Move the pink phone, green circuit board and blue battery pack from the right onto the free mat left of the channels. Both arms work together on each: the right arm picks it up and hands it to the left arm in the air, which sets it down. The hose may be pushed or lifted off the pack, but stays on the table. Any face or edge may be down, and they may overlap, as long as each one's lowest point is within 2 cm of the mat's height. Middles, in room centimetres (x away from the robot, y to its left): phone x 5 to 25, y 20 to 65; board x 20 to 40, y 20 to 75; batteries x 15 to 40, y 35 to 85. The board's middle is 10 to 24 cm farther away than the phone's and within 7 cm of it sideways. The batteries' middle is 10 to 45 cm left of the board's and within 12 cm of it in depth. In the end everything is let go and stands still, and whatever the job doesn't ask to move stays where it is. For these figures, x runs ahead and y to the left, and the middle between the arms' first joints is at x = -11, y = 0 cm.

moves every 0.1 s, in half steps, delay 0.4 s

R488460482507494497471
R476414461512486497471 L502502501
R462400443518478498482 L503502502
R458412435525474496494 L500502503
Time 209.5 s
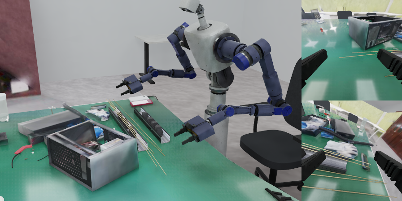C519 R444672791412534467456469585082e578659864 L532669597412536469466499594082e678650652

R454418427526474494500
R452422423525474496500
R450424422525474496500
R451426420525474496500
R472452453513486499500
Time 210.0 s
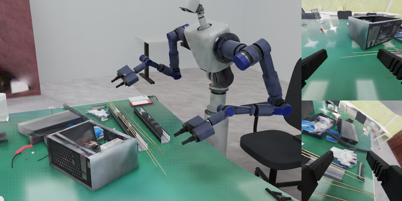C519 R436655779420545461442459570055e548660866 L532669597412536469466499594082e678650652

R492476484
R502494497
R501494498
R501494498
R501494498
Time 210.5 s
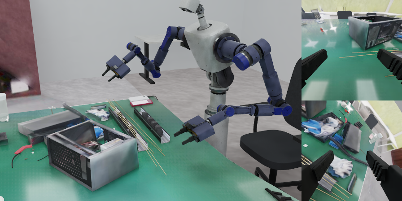C519 R426641764429556456430449549054e511654856 L532669597412536469466499594082e678650652

R501496498
hold
R497502498500498497500e497498498
R485510494502498497500e490498490
R471520489505496496500e484498478
R461528479509494494500e476498468
R451538469511492491500e467494457
R445546460513488489500e463492449
R446554451514484491500e459488444
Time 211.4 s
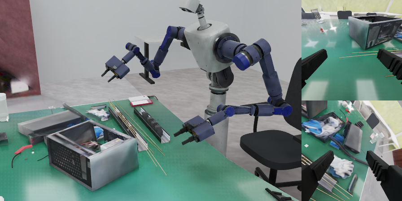C519 R424642763431557456428450548054e510654854 L532669597412536469466499594082e678650652

R448560443517482490500e456482438
R452564433523478489500e450476432
R459566426524474490500e448468428
R469564423524470490500e451464428
R475564425526468492500e452458426
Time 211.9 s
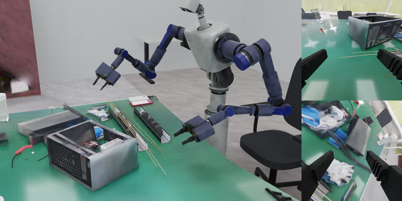C519 R411655753441568457419451533054e501652841 L532669597412536469466499594082e678650652

R483560428527468493500e454454427
R490556436529468494500e457448430
R494550444528468496500e462446433
R497542456528468496500e466446438
R499534467527470497500e469448443
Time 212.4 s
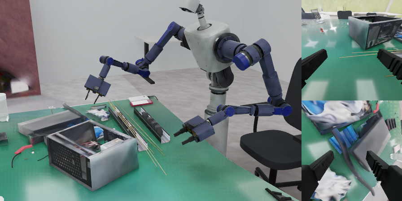C519 R403672737457582461411455503054e490644825 L532669597412536469466499594082e678650652

R496526478526474499500e476452451
R496520485523478499500e482456457
R497514490517482500500e486464468
R498510496512488501500e491474479
R498504499507494500500e495486486
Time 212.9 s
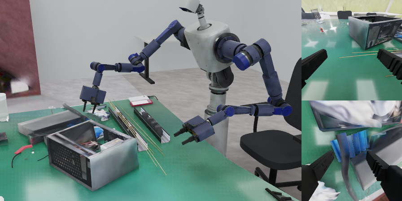C519 R401685725471592473414463465054e480631808 L532669597412536469466499594082e678650652

Re497494493
hold
hold
hold
hold
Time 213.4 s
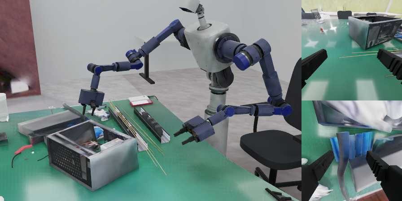C519 R401689723475595483420470448054e477623801 L532669597412536469466499594082e678650652

R501522498e505504496
R502564497500496500500e511514488
R504572495e515514486
R504540498e509508491
R503510500
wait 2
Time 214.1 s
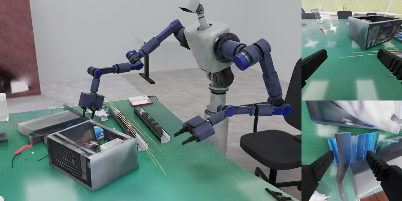C519 R401697723475595483421470447054e478624799 L532669597412536469466499594082e678650652

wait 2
R500502500502500501487
R500506500502500501487
R500504500500500500460
R500500500500500500460
R500498500500500500469
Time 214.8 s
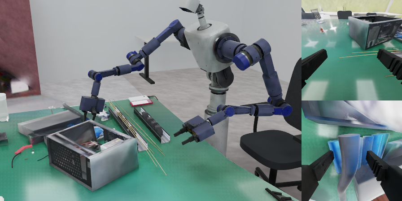C519 R401700723475595484421470446051e479625798 L532669597412536469466499594082e678650652

R500500500500500500473
R498492506500500500473
R496484509500500500473
R496488505
R498496503
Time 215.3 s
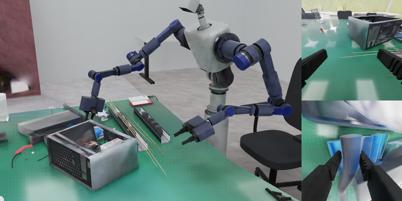C519 R401700722475595484421470446028e479625798 L532669597412536469466499594082e678650652

hold
hold
R469510557e492502531
R414522663e479502591
R402516693e477496604
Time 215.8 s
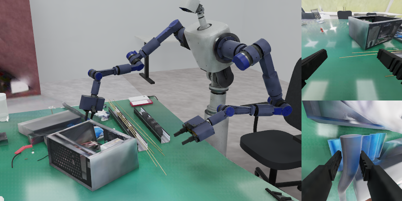C519 R401698723475595483421470446028e478625801 L532669597412536469466499594082e678650652

R449508609e487496555
R488500523
R500500500
hold
hold
R500500500500500500515
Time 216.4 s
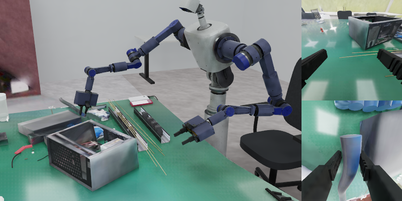C519 R386701752475595484421470447028e475625815 L532669597412536469466499594082e678650652

R501498498500500500515
R503486500500500500511
R504472501
R505454504500500500511
R506440505500500500511
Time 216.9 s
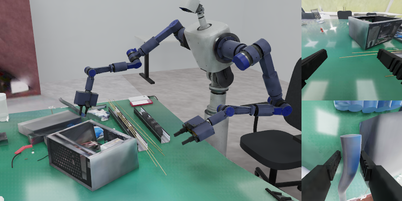C519 R386701752475595484421470447036e475624815 L532669597412536469466499594082e678650652

R503462502500500500505
R500490503
hold
hold
hold
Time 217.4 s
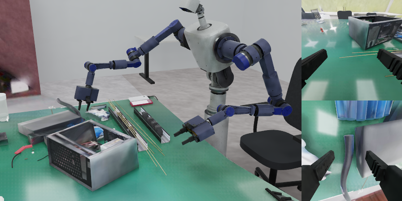C519 R388691751475595483422469446052e474624818 L532669597412536469466499594082e678650652

hold
R502498501500504500500e501502498
R504496505498514496500e505510496
R506496512493526493500e510520493
R511494523489540487500e517530493
R513494537489550485500e521536491
R515496555488562482500e525540489
R518500577489572477500e529544491
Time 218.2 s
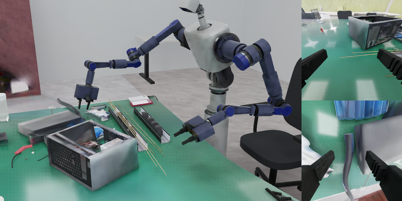C519 R388690753475595484417470452052e474625818 L532669597412536469466499594082e678650652

R521506597490578476500e531544491
R530514613493584475500e534546495
R540522625494586474500e537546497
R550526632497584473500e536542499
R558530628499582474500e534538500
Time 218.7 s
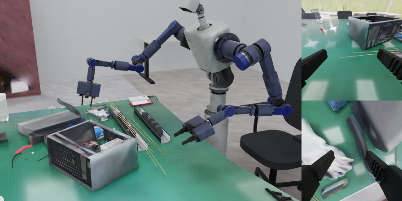C519 R391689764482597485402481500052e480633816 L532669597412536469466499594082e678650652

R561528618502574477500e530534502
R559524599502562480500e526526502
R548518574502546484500e520520502
R530512544501528491500e512512501
R513506517502510497500e504506501
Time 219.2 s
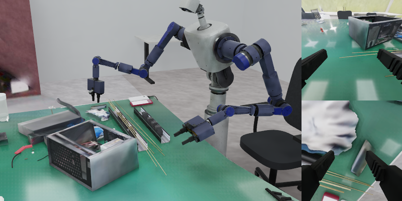C519 R403694799497600491434505575052e489644815 L532669597412536469466499594082e678650652

R505502504
hold
hold
hold
R495520504500504500500e500500500
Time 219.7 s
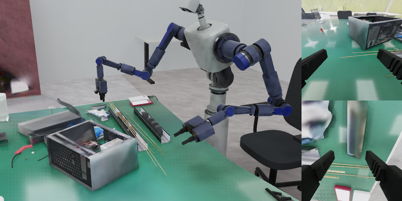C519 R412697812504600492458509591052e493648816 L532669597412536469466499594082e678650652

R488558506e502502501
R491568506500504500500e503502502
R498536503e502502501
R499506502
hold
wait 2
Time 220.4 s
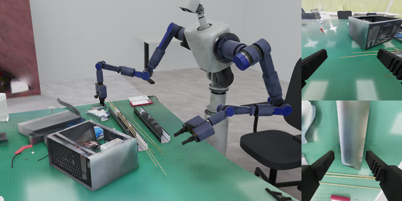C519 R411707813504600493460509591052e493649816 L532669597412536469466499594082e678650652

hold
R500506500500500500489
R500510500500500500489
R500506500500500500460
R500500500500500500460
R498492499500500500464
R498486499500500500464
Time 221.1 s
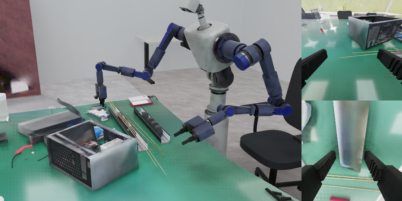C519 R410708813504600493461508592046e493649816 L532669597412536469466499594082e678650652

R487462498500500500464
R475438497
R481416496
R490404497
R494442498
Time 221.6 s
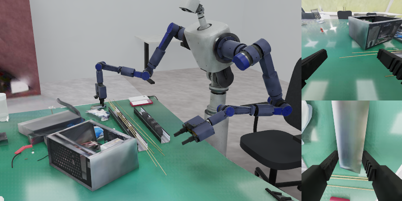C519 R410707813504600493461508592038e493648816 L532669597412536469466499594082e678650652

R497484500
hold
hold
hold
R501498488498498499490e500498497
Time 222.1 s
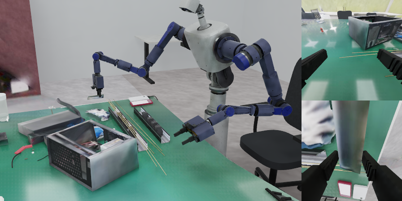C519 R406689811504600492461509591038e486643815 L532669597412536469466499594082e678650652

R505496459498490499490e501498488
R511494419496478499490e503498475
R522490378493468500490e507498463
R535484343493460500490e508496451
R550478319493452500490e509492443
R568470300493444500490e511490437
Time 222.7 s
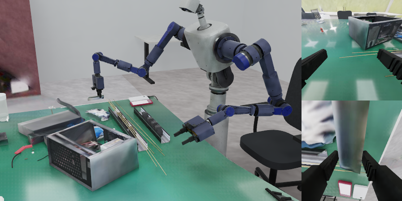C519 R407689807505600492457509590038e487642813 L532669597412536469466499594082e678650652

R589464291493438500490e514486433
R611458292492434501490e518484431
R632452300493432503490e522482429
R650450312496430502490e522480429
R662450333498428503490e522476432
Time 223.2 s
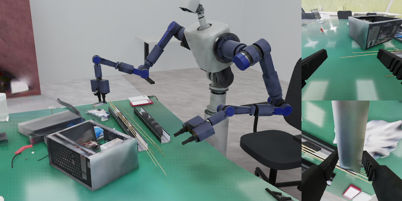C519 R418685767509599489428514567037e489641802 L532669597412536469466499594082e678650652

R668454360499430504490e523476438
R669458385501434506490e524476443
R662462410503436507490e523476448
R650470433503440507490e522476452
R633476453504448508490e520478458
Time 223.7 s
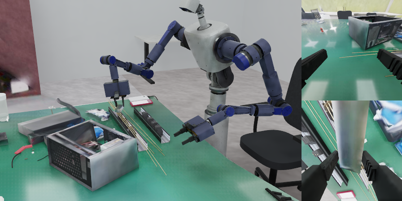C519 R458672714515599493401515504037e495636782 L532669597412536469466499594082e678650652

R613482470504456508490e517480466
R590486481505464506490e513482472
R563492491504474505490e510486480
R535496496502486504490e507492487
R513498499e502496494
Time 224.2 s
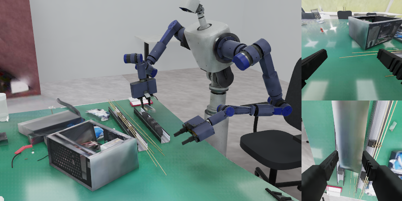C519 R497663695510599502412510453037e500630770 L532669597412536469466499594082e678650652

hold
hold
hold
hold
L495496504502502501500e497502493
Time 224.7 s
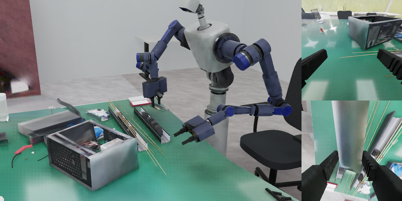C519 R509662692506600506421509440037e502627766 L532669597412536469466499594082e677650651

L477480515502508504500e492512474
L452460532504516508500e479522450
L435442549507524510500e467530427
L430428570507532510500e456532407
L432420591507538507500e448530391
L443422607505544506500e439524382
L462430618500550503500e437514378
L484442624498552499500e435502379
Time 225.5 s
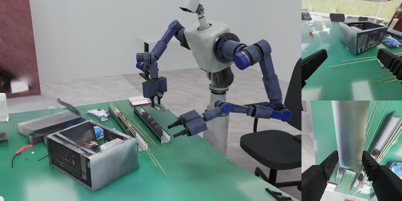C519 R509662693506600506421509440037e502627766 L522660606407532483480493598082e672654639

L505456622495552494500e436492384
L524472611491548491500e440484395
L535484592490544490500e450478409
L540496571490536490500e461476425
L535500550490526493500e473480446
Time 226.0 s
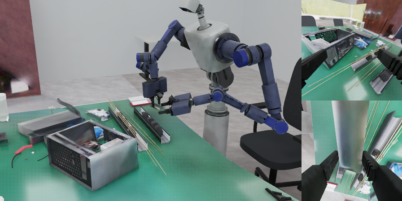C519 R509662693506600506421509440037e502627766 L512644633407530521519490598082e659658613

L522504528494516495500e483486468
L509502509498506499500e494494488
hold
hold
hold
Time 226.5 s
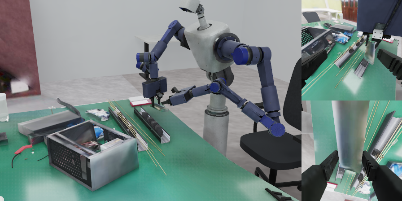C519 R509662693506600506421509440037e502627766 L520640656424541550552494585082e647654591

hold
L495512514497506498500e478506499
L485544551490520490500e430520501
L478574588481534482500e378526505
L479578604474542481500e351522508
L486564588473542486500e358508509
L492538556480530490500e402500506
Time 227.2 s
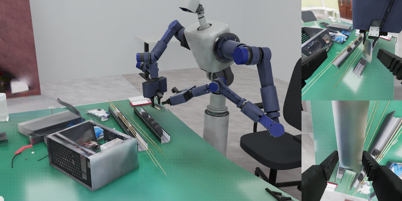C519 R509662693506600506421509440037e502627766 L521643660428544553557495582082e642653589

L495512521492512497500e457498501
L499500504
hold
hold
hold
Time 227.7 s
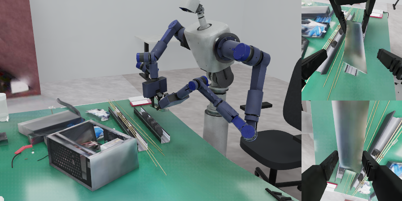C519 R509662693506600506421509440037e502627766 L517659679453564561579500562082e614657591

hold
L499504502
L498508503
L499508504
L500510503
L500510503
L500506503
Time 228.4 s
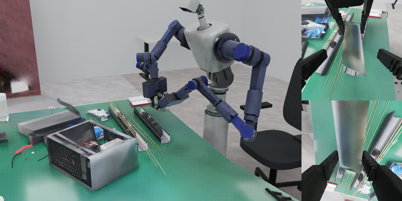C519 R509662693506600506421509440037e502627766 L518660680453564561579500561082e613657591

L499502502500500500460
L500500500497500500460
L500500500498500499460
L499500502500500500460
L497500500500500500460
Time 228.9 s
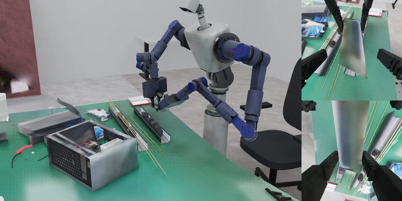C519 R509662693506600506421509440037e502627766 L518662680453564561579500561076e614657591

L500500500500500500465
L502500501500500500465
L500500500500500500465
R500500500500500500540
R500500500500500500540
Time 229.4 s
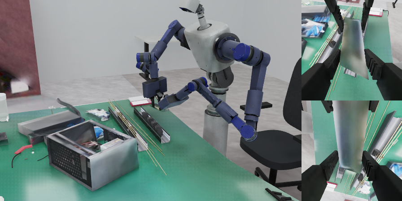C519 R509662693507600506421509439037e502627766 L517662680453564561579500561036e614657592

R499492502500500500539
R495484504500500500522e479482505
R483460520500500500506e462472512
R470438538
R480458525
R493488507
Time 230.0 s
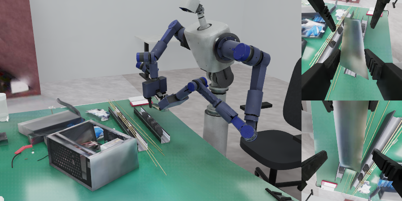C519 R509660693506600506421509439079e502627766 L517662680453564561579500561036e614657592

hold
hold
L500508493e513500499
L503530472505496496490e542500493
L508560441510492493490e581494487
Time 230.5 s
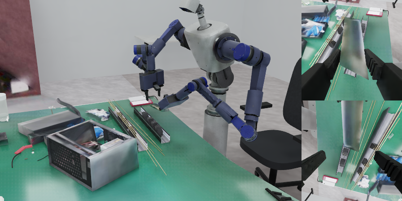C519 R505651698506600506421508439082e496622768 L517662680453564561579500561036e615657591

L516586406513488492490e613486480
L525602373512482494490e635472477
L538610342509474494490e644456475
L551610317504470495490e641442476
L564602299497468498490e631430476
L570586297490466500490e615424477
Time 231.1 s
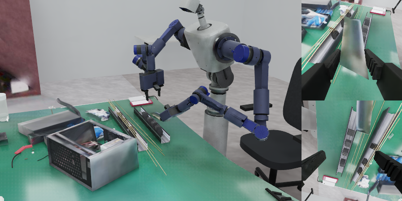C519 R505651698506600506421508439082e496622768 L518672669452561563577495564036e628656589

L570566314487470501490e593426481
L562544352487478501490e565440485
L540524410493486500490e537462490
L516510467497494498490e515484496
L504502495
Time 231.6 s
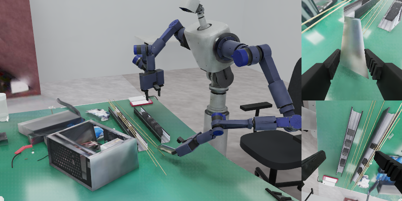C519 R505651698506600506421508439082e496622768 L532700616436562545555496583036e664640583

hold
hold
hold
L500504500
L500508500
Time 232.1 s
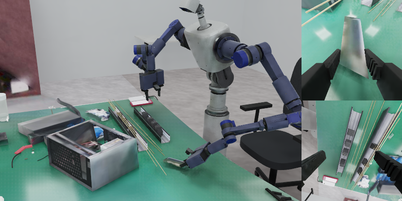C519 R505651698506600506421508439082e496622768 L539704599433564536548500588036e672633581

L500510500
L500508500
L500508500
L500508500
L500508500
L500508500
L500508500
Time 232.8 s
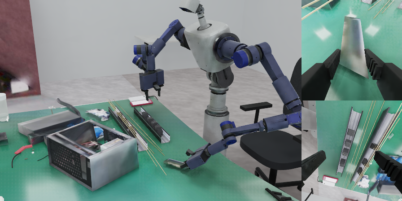C519 R505651698506600506421508439082e496622768 L539706599433565536548500588036e672633581

L500506500
L500506500
L500508500
L499508502
hold
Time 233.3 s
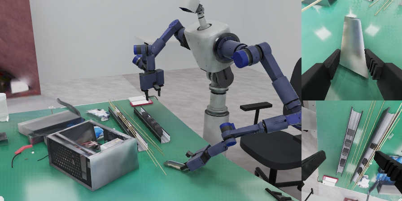C519 R505651698506600506421508439082e496622768 L540708599433565536548500588036e671634582

L500500500
hold
hold
hold
L500498500500500500540
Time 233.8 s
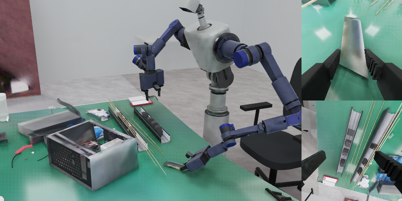C519 R505651698506600506421508439082e496622768 L539709599433564536548500588036e671635582

L500498500500500500540
L504492498500500500540
L505484496500500500523
L519452491500500500507
L532422483
L524452488
L510490497
hold
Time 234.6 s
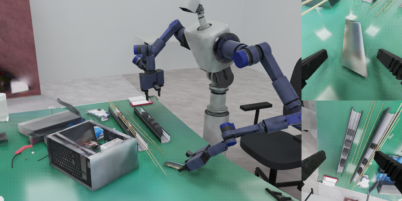C519 R505651698506600506421508439082e496622768 L540706599432564536547501588082e672633581

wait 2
R500504503499502494500e501506506
R501510513496512485500e500526520
R500518527492524474500e505550541
R496526544489534465500e509572563
R487534559487544456500e516586583
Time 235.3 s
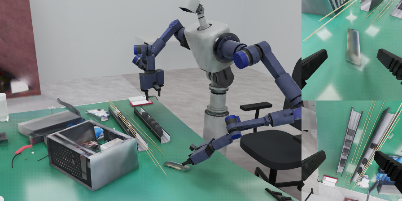C519 R505651698506600506421508439082e496622768 L543698597432564536547501588082e676626579

R477540580487554453500e528596602
R469546601491560454500e539598617
R465552620494564456500e551594628
R463554636499564464500e561584638
R468554650504562471500e566570641
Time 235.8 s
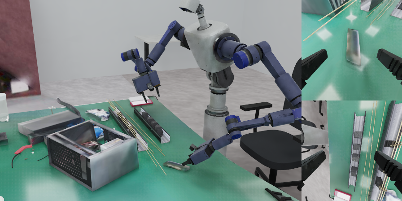C519 R503657708536593490412530463082e499639784 L543698597432564536547501588082e676626579

R478550657508558479500e570554639
R489542652512550484500e568536631
R498532636513540489500e560522615
R504524614512532494500e551510596
R508516585511522495500e539504573
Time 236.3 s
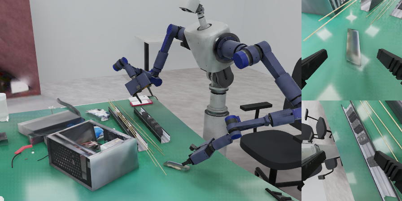C519 R495668737551578463418557508082e511659814 L543698597432564536547501588082e676626579

R506508549507512497500e521500542
R502502518e508500516
hold
hold
hold
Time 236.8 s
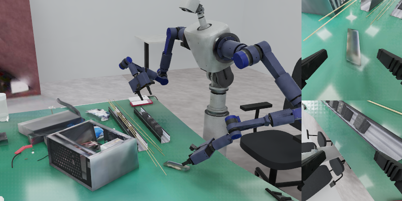C519 R495676770543578455433561542082e526665842 L543698597432564536547501588082e676626579

hold
R498510513503506500500e509500514
R491536550508518499500e531498549
R483564599515532496500e556488593
R480578644524542498500e575472628
R480578675530544502500e581452647
R480564688533540509500e577432649
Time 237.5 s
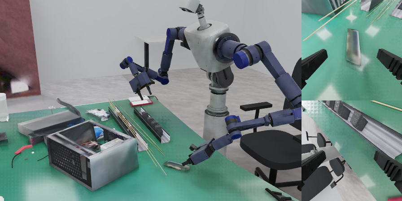C519 R494678774541579454435560546082e529664848 L543698597432564536547501588082e676626579

R480544681533532512500e564418637
R480522654529522514500e544416613
R482508613522514511500e526428583
R490502565513506507500e512454548
R497500525506502502500e504482518
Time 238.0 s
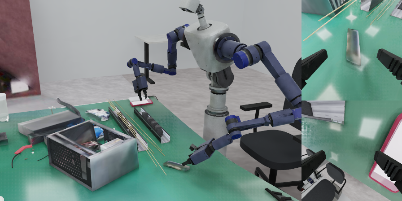C519 R488694810524589460455546576082e545655876 L543698597432564536547501588082e676626579

R501500506
hold
hold
hold
R501516498506500502500e503500500
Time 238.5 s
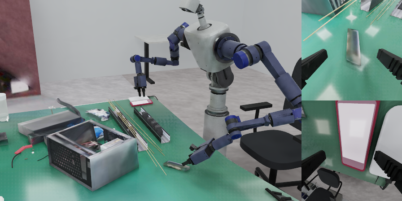C519 R485697835513596473462529588082e551641895 L543698597432564536547501588082e676626579

R507546497517500507500e504500498
R507548497520498510500e506500499
R504524498511498505500e503500500
R500504497
hold
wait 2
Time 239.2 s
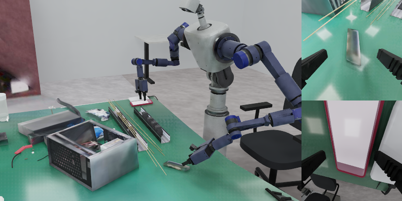C519 R486705834509598483461519590082e552641895 L543698597432564536547501588082e676626579

hold
R500506500
R500512500
R500514500
R499512502502500501500
R502508497
R503504492
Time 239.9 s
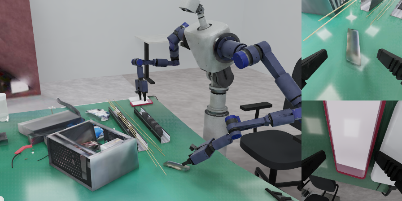C519 R486705834508598484461518590082e552641894 L543698597432564536547501588082e676626579

R503502492502500501500
R503502492
R503502492
R502502494503500500500
R503502492504500501500
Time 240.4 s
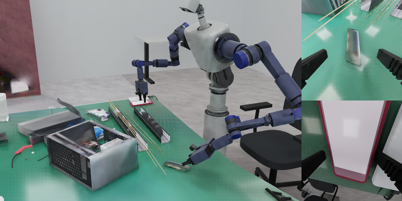C519 R486708834508599486460516590082e552641894 L543698597432564536547501588082e676626579

R503500492
R504502495505500504500
R501504498509500504500
R501504496509500504500
R501504496511500505500
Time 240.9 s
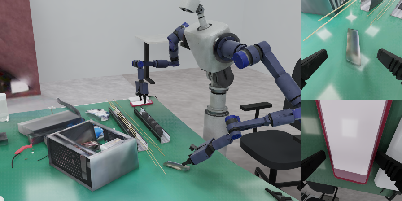C519 R486708832506599488461513591082e551642893 L543698597432564536547501588082e676626579

R501506498511498505500
R501508498509498504500
R501504498506500502500
hold
hold
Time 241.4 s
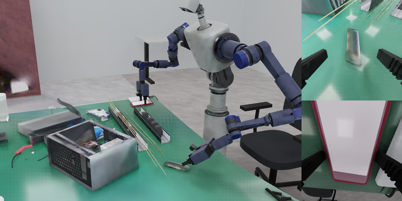C519 R487709832502600497460504592082e550642893 L543698597432564536547501588082e676626579

hold
hold
R500500500500500500460
R500500500500500500460
R500492500500500500460
R500486500500500500460
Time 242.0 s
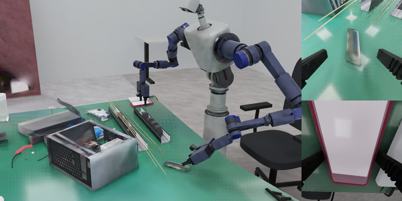C519 R487710831501600500460500592083e549643892 L543698597432564536547501588082e676626579

R500462500500500500460
R499438502
R497418480500510500490
R499408457500520500490
R497412436499528502490
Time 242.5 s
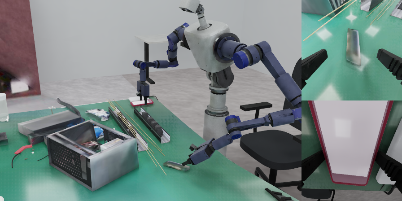C519 R487708831501600500460501592082e548643891 L543698597432564536547501588082e676626579

R495420425500534503490
R497428416499534502490e403522430
R496432410499534502490e397514423
R496434410499534502490
R498434407499534502490
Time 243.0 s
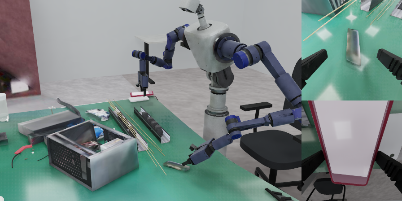C519 R487688823501600500474500597082e537645887 L543698597432564536547501588082e676626579

R498462444499518502490e438494445
R497488483e476490492
hold
hold
hold
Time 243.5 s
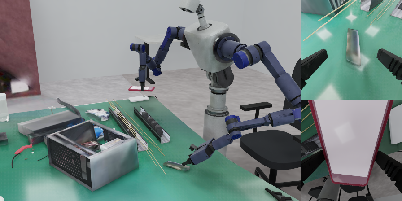C519 R487670799500600499509501600082e513652863 L543698597432564536547501588082e676626579

hold
R496500492498504499490e496502492
R487502471495510496490e493508473
R477506444491518491490e487514449
R470508412487526488490e481518424
R466508384485532487490e475518401
R466506359487532483490e471512380
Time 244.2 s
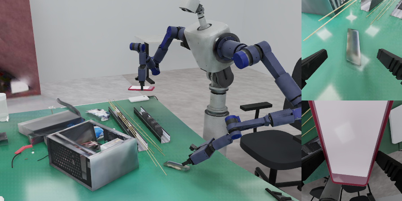C519 R486669797501600499512501599082e510651860 L543698597432564536547501588082e676626579

R471502338490532483490e466502362
R482496324495530484490e467490351
R495490316499526487490e469474345
R507482313504522491490e473460342
R521476318510518497490e480446343
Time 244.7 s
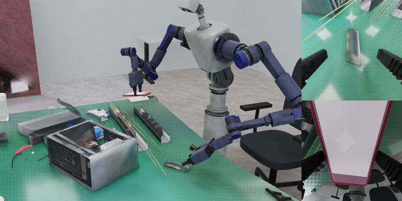C519 R478672769512598487539508592082e504654837 L543698597432564536547501588082e676626579

R530472329513516502490e489436351
R537470347514512508490e497430364
R538470369514510515490e504430382
R536470393512510518490e509434403
R530474418510508517490e512442422
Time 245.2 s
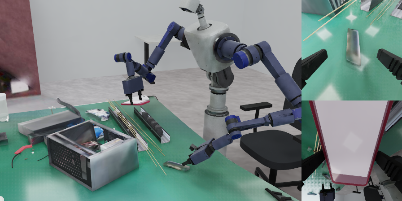C519 R479669722516598488561500580082e498646798 L543698597432564536547501588082e676626579

R522480442509504514490e512456442
R513488468506502509490e507472466
R505494486e503490490
hold
hold
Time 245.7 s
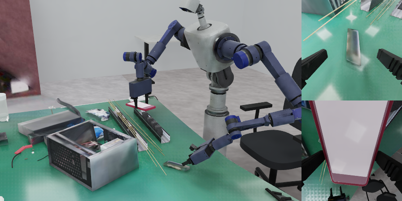C519 R487663694503600498568499573082e499630772 L543698597432564536547501588082e676626579

hold
hold
L494500515503502500500e493510503
L479498556507506497500e479534512
L458494606512514494500e454566523
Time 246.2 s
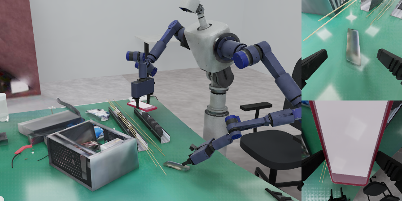C519 R489662691500600500569500573082e500627768 L543698597432564536547501588082e675628579

L439482649515520493500e425592535
L423464671512524494500e397604544
L414446680506526495500e367604547
L409426674499524494500e342594551
L409410656490520497500e328578553
L414396636483514503500e324554553
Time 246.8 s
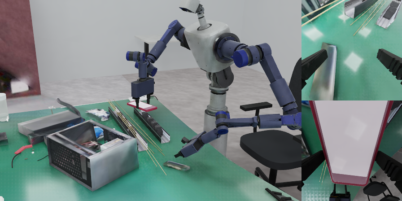C519 R489662691500600500569500573082e500627768 L535697622441564549556489582082e663641585

L426392609483506507500e336532549
L439398582483502510500e360514544
L456418557486500509500e391502535
L474448533493500507500e433498521
L489478512e475498507
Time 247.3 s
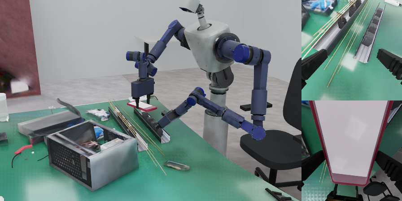C519 R489662691500600500569500573082e500627768 L514676663453570554568491572082e625661597

L497496500
hold
hold
hold
L494504508
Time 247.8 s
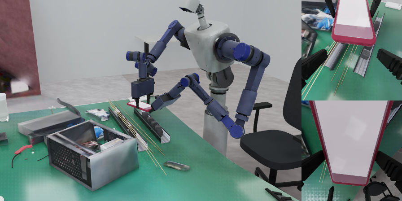C519 R489662691500600500569500573082e500627768 L506662674449571549569500572082e604662604

L491508516
L493506513
L492502511
L487500511
L487498511
L487498511
L489500509
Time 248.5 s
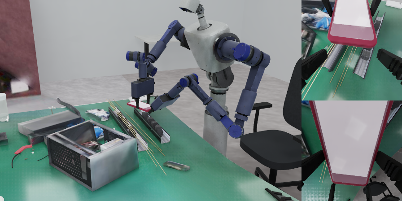C519 R489662691500600500569500573082e500627768 L505664675450572548569500572082e603662605

L491500509
L491500509
L493498507
L493498507
L493500507
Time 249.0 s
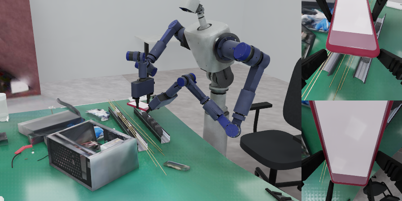C519 R489662691500600500569500573082e500627768 L502664678450572548569500572082e600662607

L493500507
L493500507
L493500507
L494500505
L494500505
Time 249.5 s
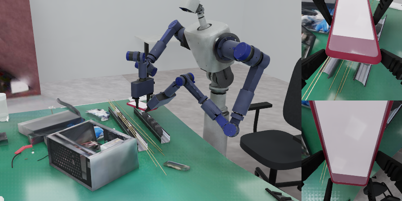C519 R488662691500600500569500573082e500627768 L500663680449572548569500573082e598662609

L493500507
L494500505
L498500503
L499500502
L499500502500500500460
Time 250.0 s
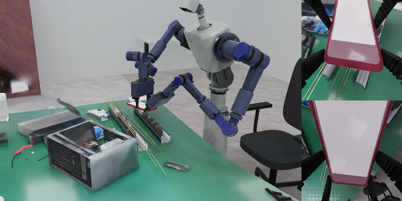C519 R488662691500600500569500573082e500627768 L498664681450572548569500573082e596662610

L499500502500500500460
L500500500500500500460
L500498500500500500460
L500500500500500500460
L500500500
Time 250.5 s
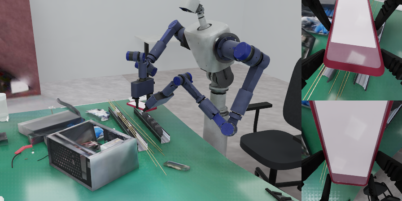C519 R488662691500600500569500573082e500627768 L498664682449572548569500573081e595662610

R500500500500500500514
hold
R499490502
R499482502
R485456514
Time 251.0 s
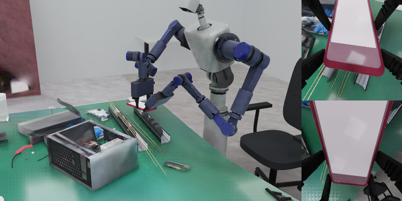C519 R488662691500600500569500573082e500627768 L498664682450572548569500573081e595662610

R471430526e459464510
R481454516e469472509
R491488506
hold
hold
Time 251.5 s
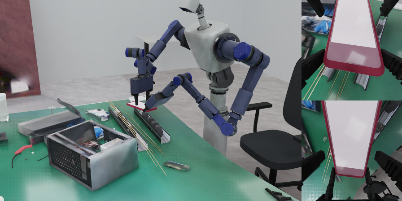C519 R486655692500600500569500573084e498625768 L498664682450572548569500573081e595662610

hold
L501502498e505502504
L507508493504500501490e525510510
L516514482510500500490e550520519
L527526470516500499490e578526529
L536536460517498500490e601526538
L548548444517494500490e620524545
L562560428517492500490e636516554
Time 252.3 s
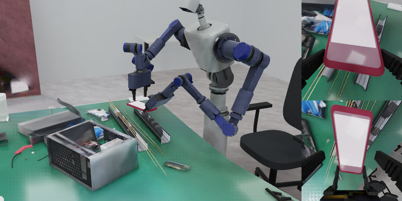C519 R484651694499600499569501573084e494622769 L498665681449571549569499572081e599663612

L575572413516488502490e650504559
L591582401512482501490e658488562
L612588389504480498490e658474565
L632592383498480496490e652458566
L646588383494478495490e646444564
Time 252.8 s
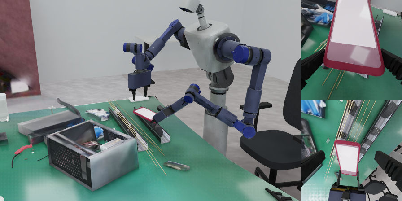C519 R484651694499600499569501573084e494622769 L508674668447563557567491573081e624668621

L657580389489478495490e634434560
L658568397486482492490e616428554
L650554411483486490490e595432546
L632540427484488491490e575438537
L602526448489492492490e554450527
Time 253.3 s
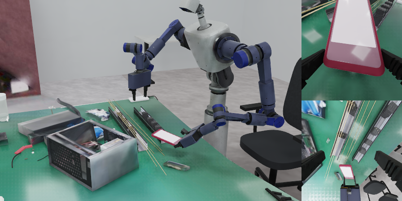C519 R484651694499600499569501573084e494622769 L541697636437562546553492584081e665659638

L561514470493496493490e529472514
L524506490e511488505
L507500497
hold
hold
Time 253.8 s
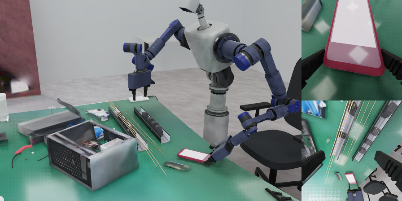C519 R484651694499600499569501573084e494622769 L574708616437572530543500590081e686644648

hold
L502506501
L502510501
L500510500
L500508500
L500500500
L500500500
L500500500
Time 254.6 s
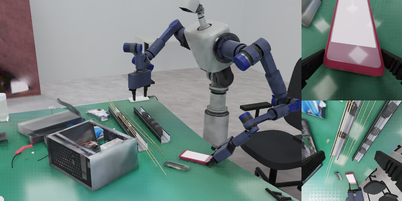C519 R484651694499600499569501573084e494622769 L575709616438572530543500590081e687644649

L503498500
hold
L503500500500500500514
L502500501
L500498500
hold
L514492495
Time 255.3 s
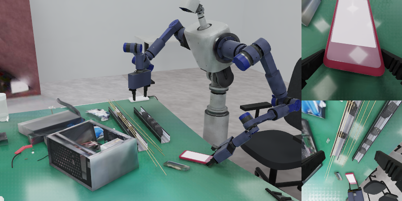C519 R484651694499600499569501573084e494622769 L575709616438572530543500590081e687644649

L521486491
L538454481
L552422476
L536450484
L512488497
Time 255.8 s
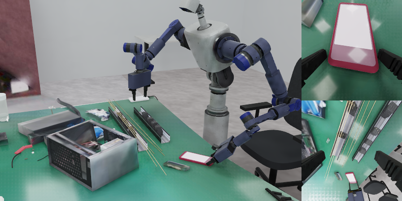C519 R484651694499600499569501573084e494622769 L576708615437572530543500590084e688642649

hold
hold
R497502500500498500500e499502502
R487512501499492502500e493502510
R474522501498486503500e486504519
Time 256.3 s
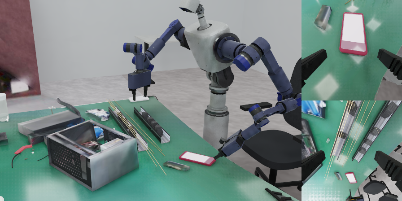C519 R484651694499600499569501573084e494622769 L584697611437572529543501590084e694636647

R459532505496480505500e480504528
R450540508497474508500e474504536
R439546513499468509500e468502544
R427552519497464510500e466502550
R418558525497462510500e465502559
R413560531499460512500e464500563
R409560538499458514500e464496567
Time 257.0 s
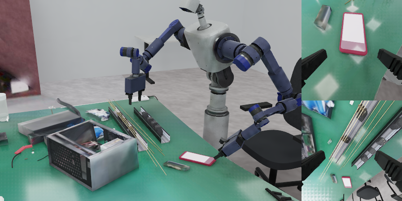C519 R477657694496600497557505582084e490623774 L584697611437572529543501590084e694636647

R406560545499458514500e466494571
R403558553501458513500e467492573
R403554559502458514500e470490572
R404550564504462515500e473488572
R408546566504464515500e477488570
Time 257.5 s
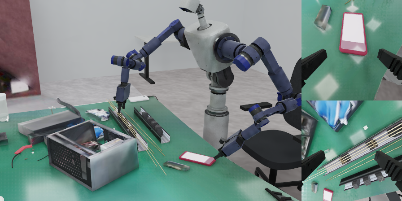C519 R453674702487599491516511598084e481622791 L584697611437572529543501590084e694636647

R414540568504466515500e481488568
R421534569504470515500e483486564
R430528563505474514500e486486557
R441522558505478511500e490488547
R453516548503482510500e494490540
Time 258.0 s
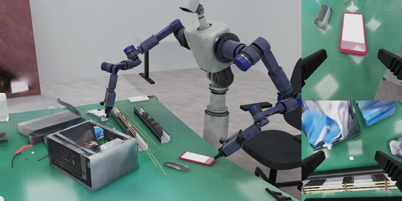C519 R429688717478597487476508597084e474620809 L584697611437572529543501590084e694636647

R464512536503486507500e496492529
R479508522502492504500e498496516
R493502507e499498504
hold
hold
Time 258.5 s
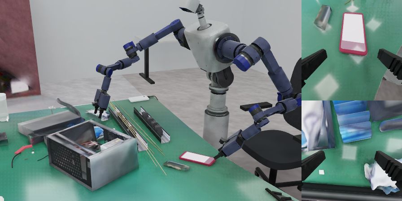C519 R413694732471594485455501589084e471617822 L584697611437572529543501590084e694636647

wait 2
R496528499e506510492
R490582500e517532480
R491596506e519536477
R499552502e511518485
R500512500
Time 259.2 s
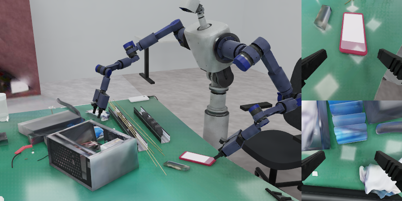C519 R411695733470594484453500588084e471617824 L584697611437572529543501590084e694636647

hold
hold
hold
R502500494
R504502488
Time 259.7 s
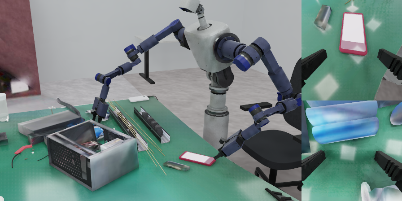C519 R410709735470594485453499589084e473621821 L584697611437572529543501590084e694636647

R495502486
R487500488
R485500487
R493500493
R492500501
R488500506500498500500
R488500506
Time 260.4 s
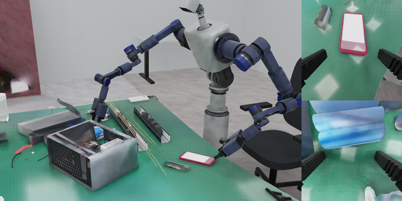C519 R409709732471594485453499588084e473621818 L584697611437572529543501590084e694636647

R491500506500498500500
R494500505
R493500503500492500500
R491498499500488500500
R491498499500488500500
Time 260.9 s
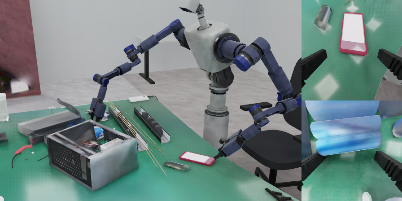C519 R406709732470594485452499588084e473621816 L584697611437572529543501590084e694636647

R494500498500492500500
R494500495498494499500
R492500494500494500500
R492500494500496500500
R494500495500494500500
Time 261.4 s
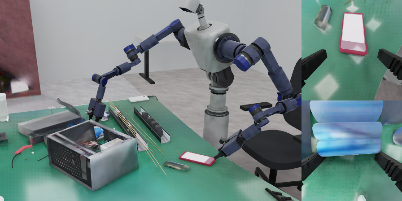C519 R405709731472594482444500583084e473620816 L584697611437572529543501590084e694636647

R494500495500494500500
R491500496500496500500
R492500494500496500500
R494500495500494500500
R497500498
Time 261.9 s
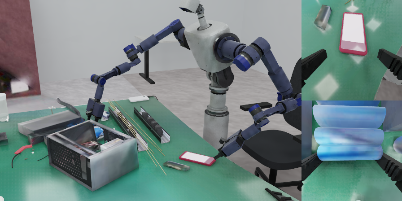C519 R403709730474594480439500579084e473620814 L584697611437572529543501590083e694636647

hold
hold
hold
R500498500500502500460
R500498500500502500460
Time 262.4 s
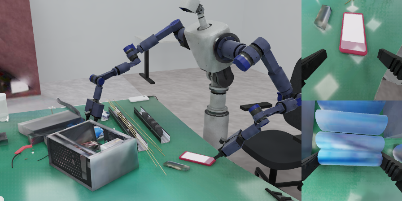C519 R402709729475594479436500577084e473619812 L584697611437572529543501590083e694636647

R499494502500500500460
R500488500500500500460
R500464500500500500494
R501440498500500500494
R498432499500500500493
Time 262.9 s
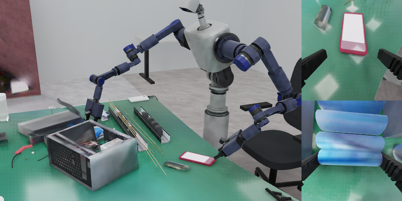C519 R402709729475595479436500577083e472619812 L584697611437572529543501590083e694636647

R498432499
R500436500
R500440500
R500450500
R498456499
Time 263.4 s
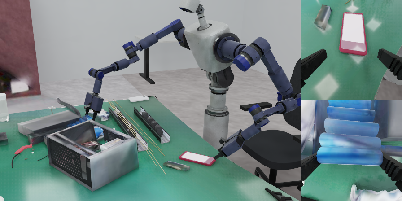C519 R402697729475595480436499577083e470615815 L584697611437572529543501590083e694636647

R498462499
R498464499
R500458500499500502460
R500450500
R520428492500490500490
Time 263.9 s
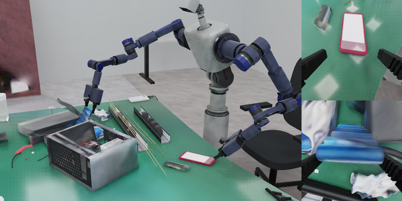C519 R402684730475595480436499577083e467609818 L584697611437572529543501590083e694636647

R541408485503480500490
R557410479503470500490
R569420476503466500490
R542456486502480501490
R511486495
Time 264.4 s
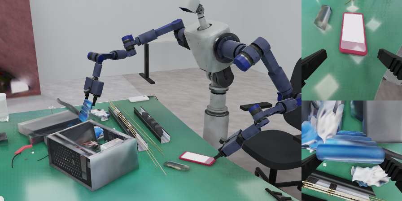C519 R405670729476595479433499574083e466604820 L584697611437572529543501590083e694636647

hold
hold
hold
hold
R522494479501492498490e501498486
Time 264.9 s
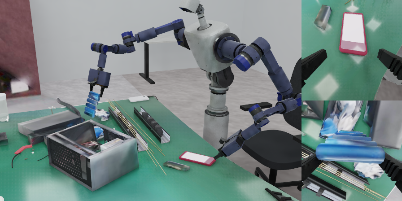C519 R415657725480595476421498561083e464599822 L584697611437572529543501590083e694636647

R587478424502472497490e502494450
R673456366505446494490e507490404
R752436336507424493490e518482365
R799424349512410497490e532474346
R685454419508444499490e525482404
R687454445507444500490e532480407
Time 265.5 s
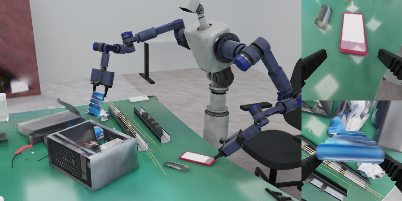C519 R427654715485596476413499549083e465598815 L584697611437572529543501590083e694636647

R747442459514422505490e552470380
R775434472514412505490e566466368
R700452499511432508490e559472402
R617474508507458507490e539482442
R545490506502484504490e516492477
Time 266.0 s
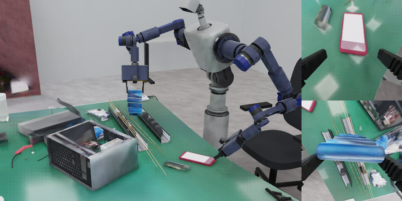C519 R488639688502598481401499486083e471593786 L584697611437572529543501590083e694636647

R509498501
hold
hold
hold
hold
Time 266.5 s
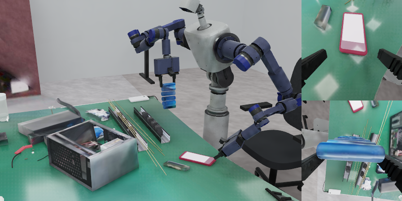C519 R525630687504599489416498446083e482588767 L584697611437572529543501590083e694636647

L471496526508504506500e486518499
L405476594527518524500e447556501
L336432665548534547500e397596502
L307376706559548562500e360614500
L328336701555554567500e342604497
L378334661543550560500e354578493
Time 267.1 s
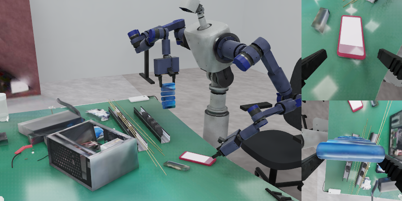C519 R524630687504599489416497446083e482587767 L579696617435568535546498589083e690640647

L434382598527534542500e400546495
L474452536510514517500e456518496
L494492505
hold
hold
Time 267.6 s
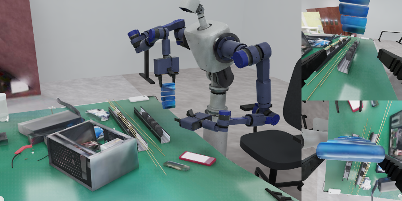C519 R524630687504599489416497446083e482587767 L542666661440511579579495561083e660662647

hold
L485514521498500499500e489502509
L451540568495502496500e466508527
L427554605490506497500e446510540
L439540592490504500500e453508535
L472514542e480502518
L496502509
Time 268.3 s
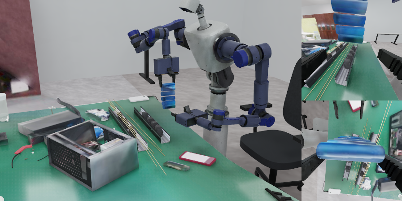C519 R524630687504599489416497446083e482587767 L536663669445505583583498555083e654664648

hold
hold
hold
L496488499
L493476500501500498500
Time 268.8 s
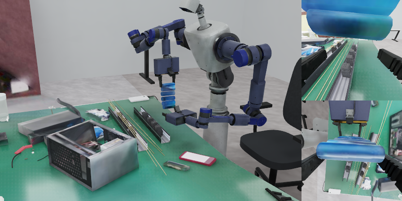C519 R524630687504599489416497446083e482587767 L527669683447509584585501553083e646665654

L493464503
L495456504
L494446505
L494438505
L495452504
L496470502
L499486502500500500460
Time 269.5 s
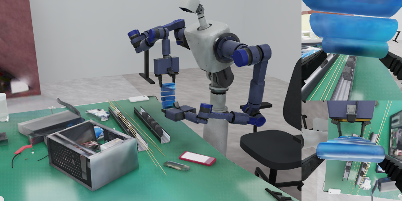C519 R524630687504599489416497446083e482587767 L525661683446509584584500554083e645666654

L499494502500500500460
L499498502500500500460
L500498500500500500460
L500500500500500500460
hold
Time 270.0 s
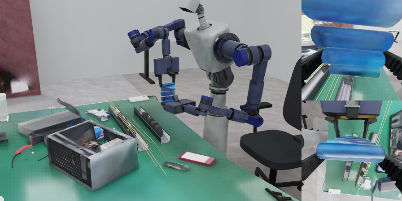C519 R524630687504599489416497446083e482587767 L525653684447510584584500554083e642666653

R500500500500500500514
hold
R499488502
R498476503
R496444505
R495418511
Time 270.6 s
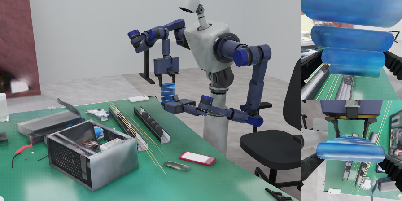C519 R524630687504599489416497446083e482587767 L525653684447510584584500554083e642666654

R495446506
R499486502
hold
hold
L506520482500500497490e508502486
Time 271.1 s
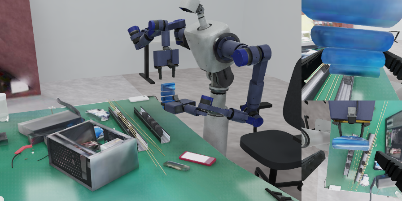C519 R524619688504599488416497445084e482582766 L525653684447510584584500554083e642666654

L519570425497494488490e532500452
L541624347495486476490e563496410
L566644276492476470490e585482379
L585628226490468473490e595466361
L596588204488466479490e594450360
L595540215488466486490e580442373
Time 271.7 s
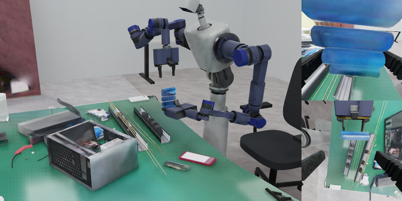C519 R524616689504599488417497445084e482580766 L527662673445514582583495556083e647666646

L578502265487470493490e561444401
L548486355492480497490e536462440
L520492445498494499490e513484475
L504498491
hold
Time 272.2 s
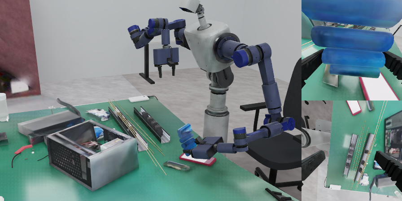C519 R524616689504599488417497445084e482580766 L547686609430531564563487576083e667657616

hold
hold
L505510476497496500490e501500498
L519530420493486500490e498498489
L535548363488476499490e495498479
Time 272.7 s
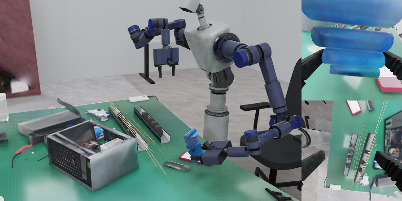C519 R524616689504599488417497445084e482580766 L553684591425534557556489582083e671652608

L547550336487472501490e490498473
L549542353489474502490e489498475
L535524404493482503490e493498483
L514508463499494502490e497498493
L502502494
hold
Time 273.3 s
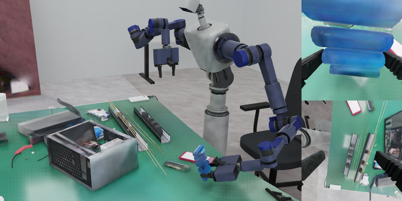C519 R524616689504599488417497445084e482580766 L560693567418537543544495590083e670652605

hold
hold
L497510500493500485490
L496520502487500471490
L496522502483500465490
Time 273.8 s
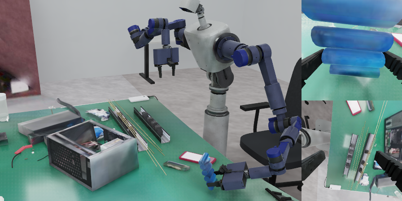C519 R524616689504599488417497445084e482580766 L564696554414537535537498593083e669651602

L496522502484500464490
L497520500484502464490
L497518500483502465490
L497518500483500465490
L497516500484502464490
L498516499484502464490
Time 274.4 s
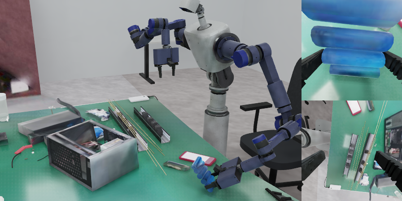C519 R524616689504599488417497445084e482580766 L563701555428563530537498593083e673645597

L497512498483502465490
L497510498483502465490
L497510498483502465490
L496508495483502465490
L496506495483502465490
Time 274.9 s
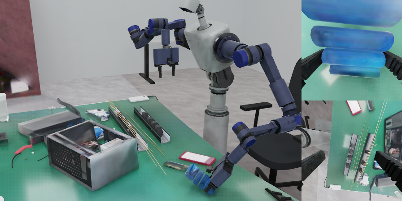C519 R524616689504599488417497445084e482580766 L563706556454586520536498593083e671639586

L495506494483500465490
L495506494485500467490
L495500494491502481490
L495496496
L500498497500500500514
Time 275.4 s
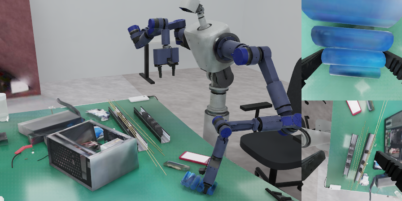C519 R524616689504599488417497445084e482580766 L562709556484599507537499593083e658638576

hold
L509494494
L519490491
L517492493
L530458489
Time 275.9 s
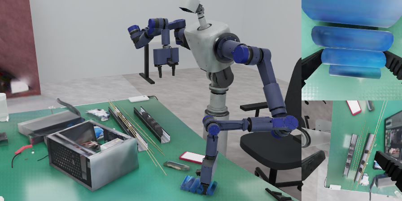C519 R524616689504599488417497445084e482580766 L562710556497600502537499593083e649639573

L543422482
L531448485
L511486495
hold
hold
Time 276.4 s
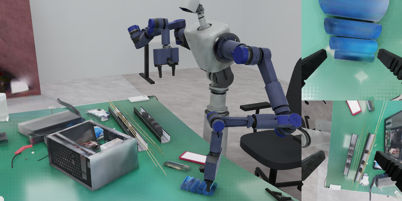C519 R524616689504599488417497445084e482580766 L567702553495600502537500593084e654636571

hold
hold
hold
hold
hold
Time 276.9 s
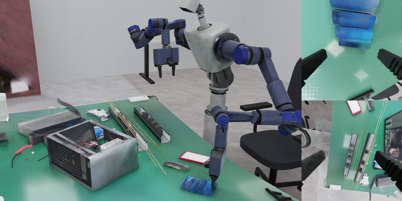C519 R524616689504599488417497445084e482580766 L570697552496600501537500593084e657632570

hold
hold
hold
hold
hold
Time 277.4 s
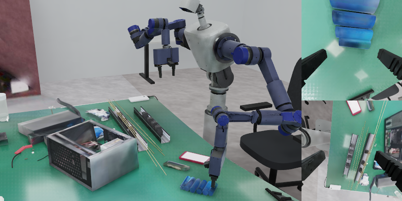C519 R524616689504599488417497445084e482580766 L570697552496600501537500593084e657632570

hold
hold
hold
hold
hold
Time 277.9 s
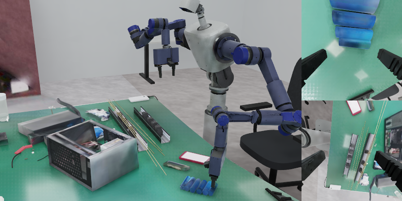C519 R524616689504599488417497445084e482580766 L570697552496600501537500593084e657632570

done
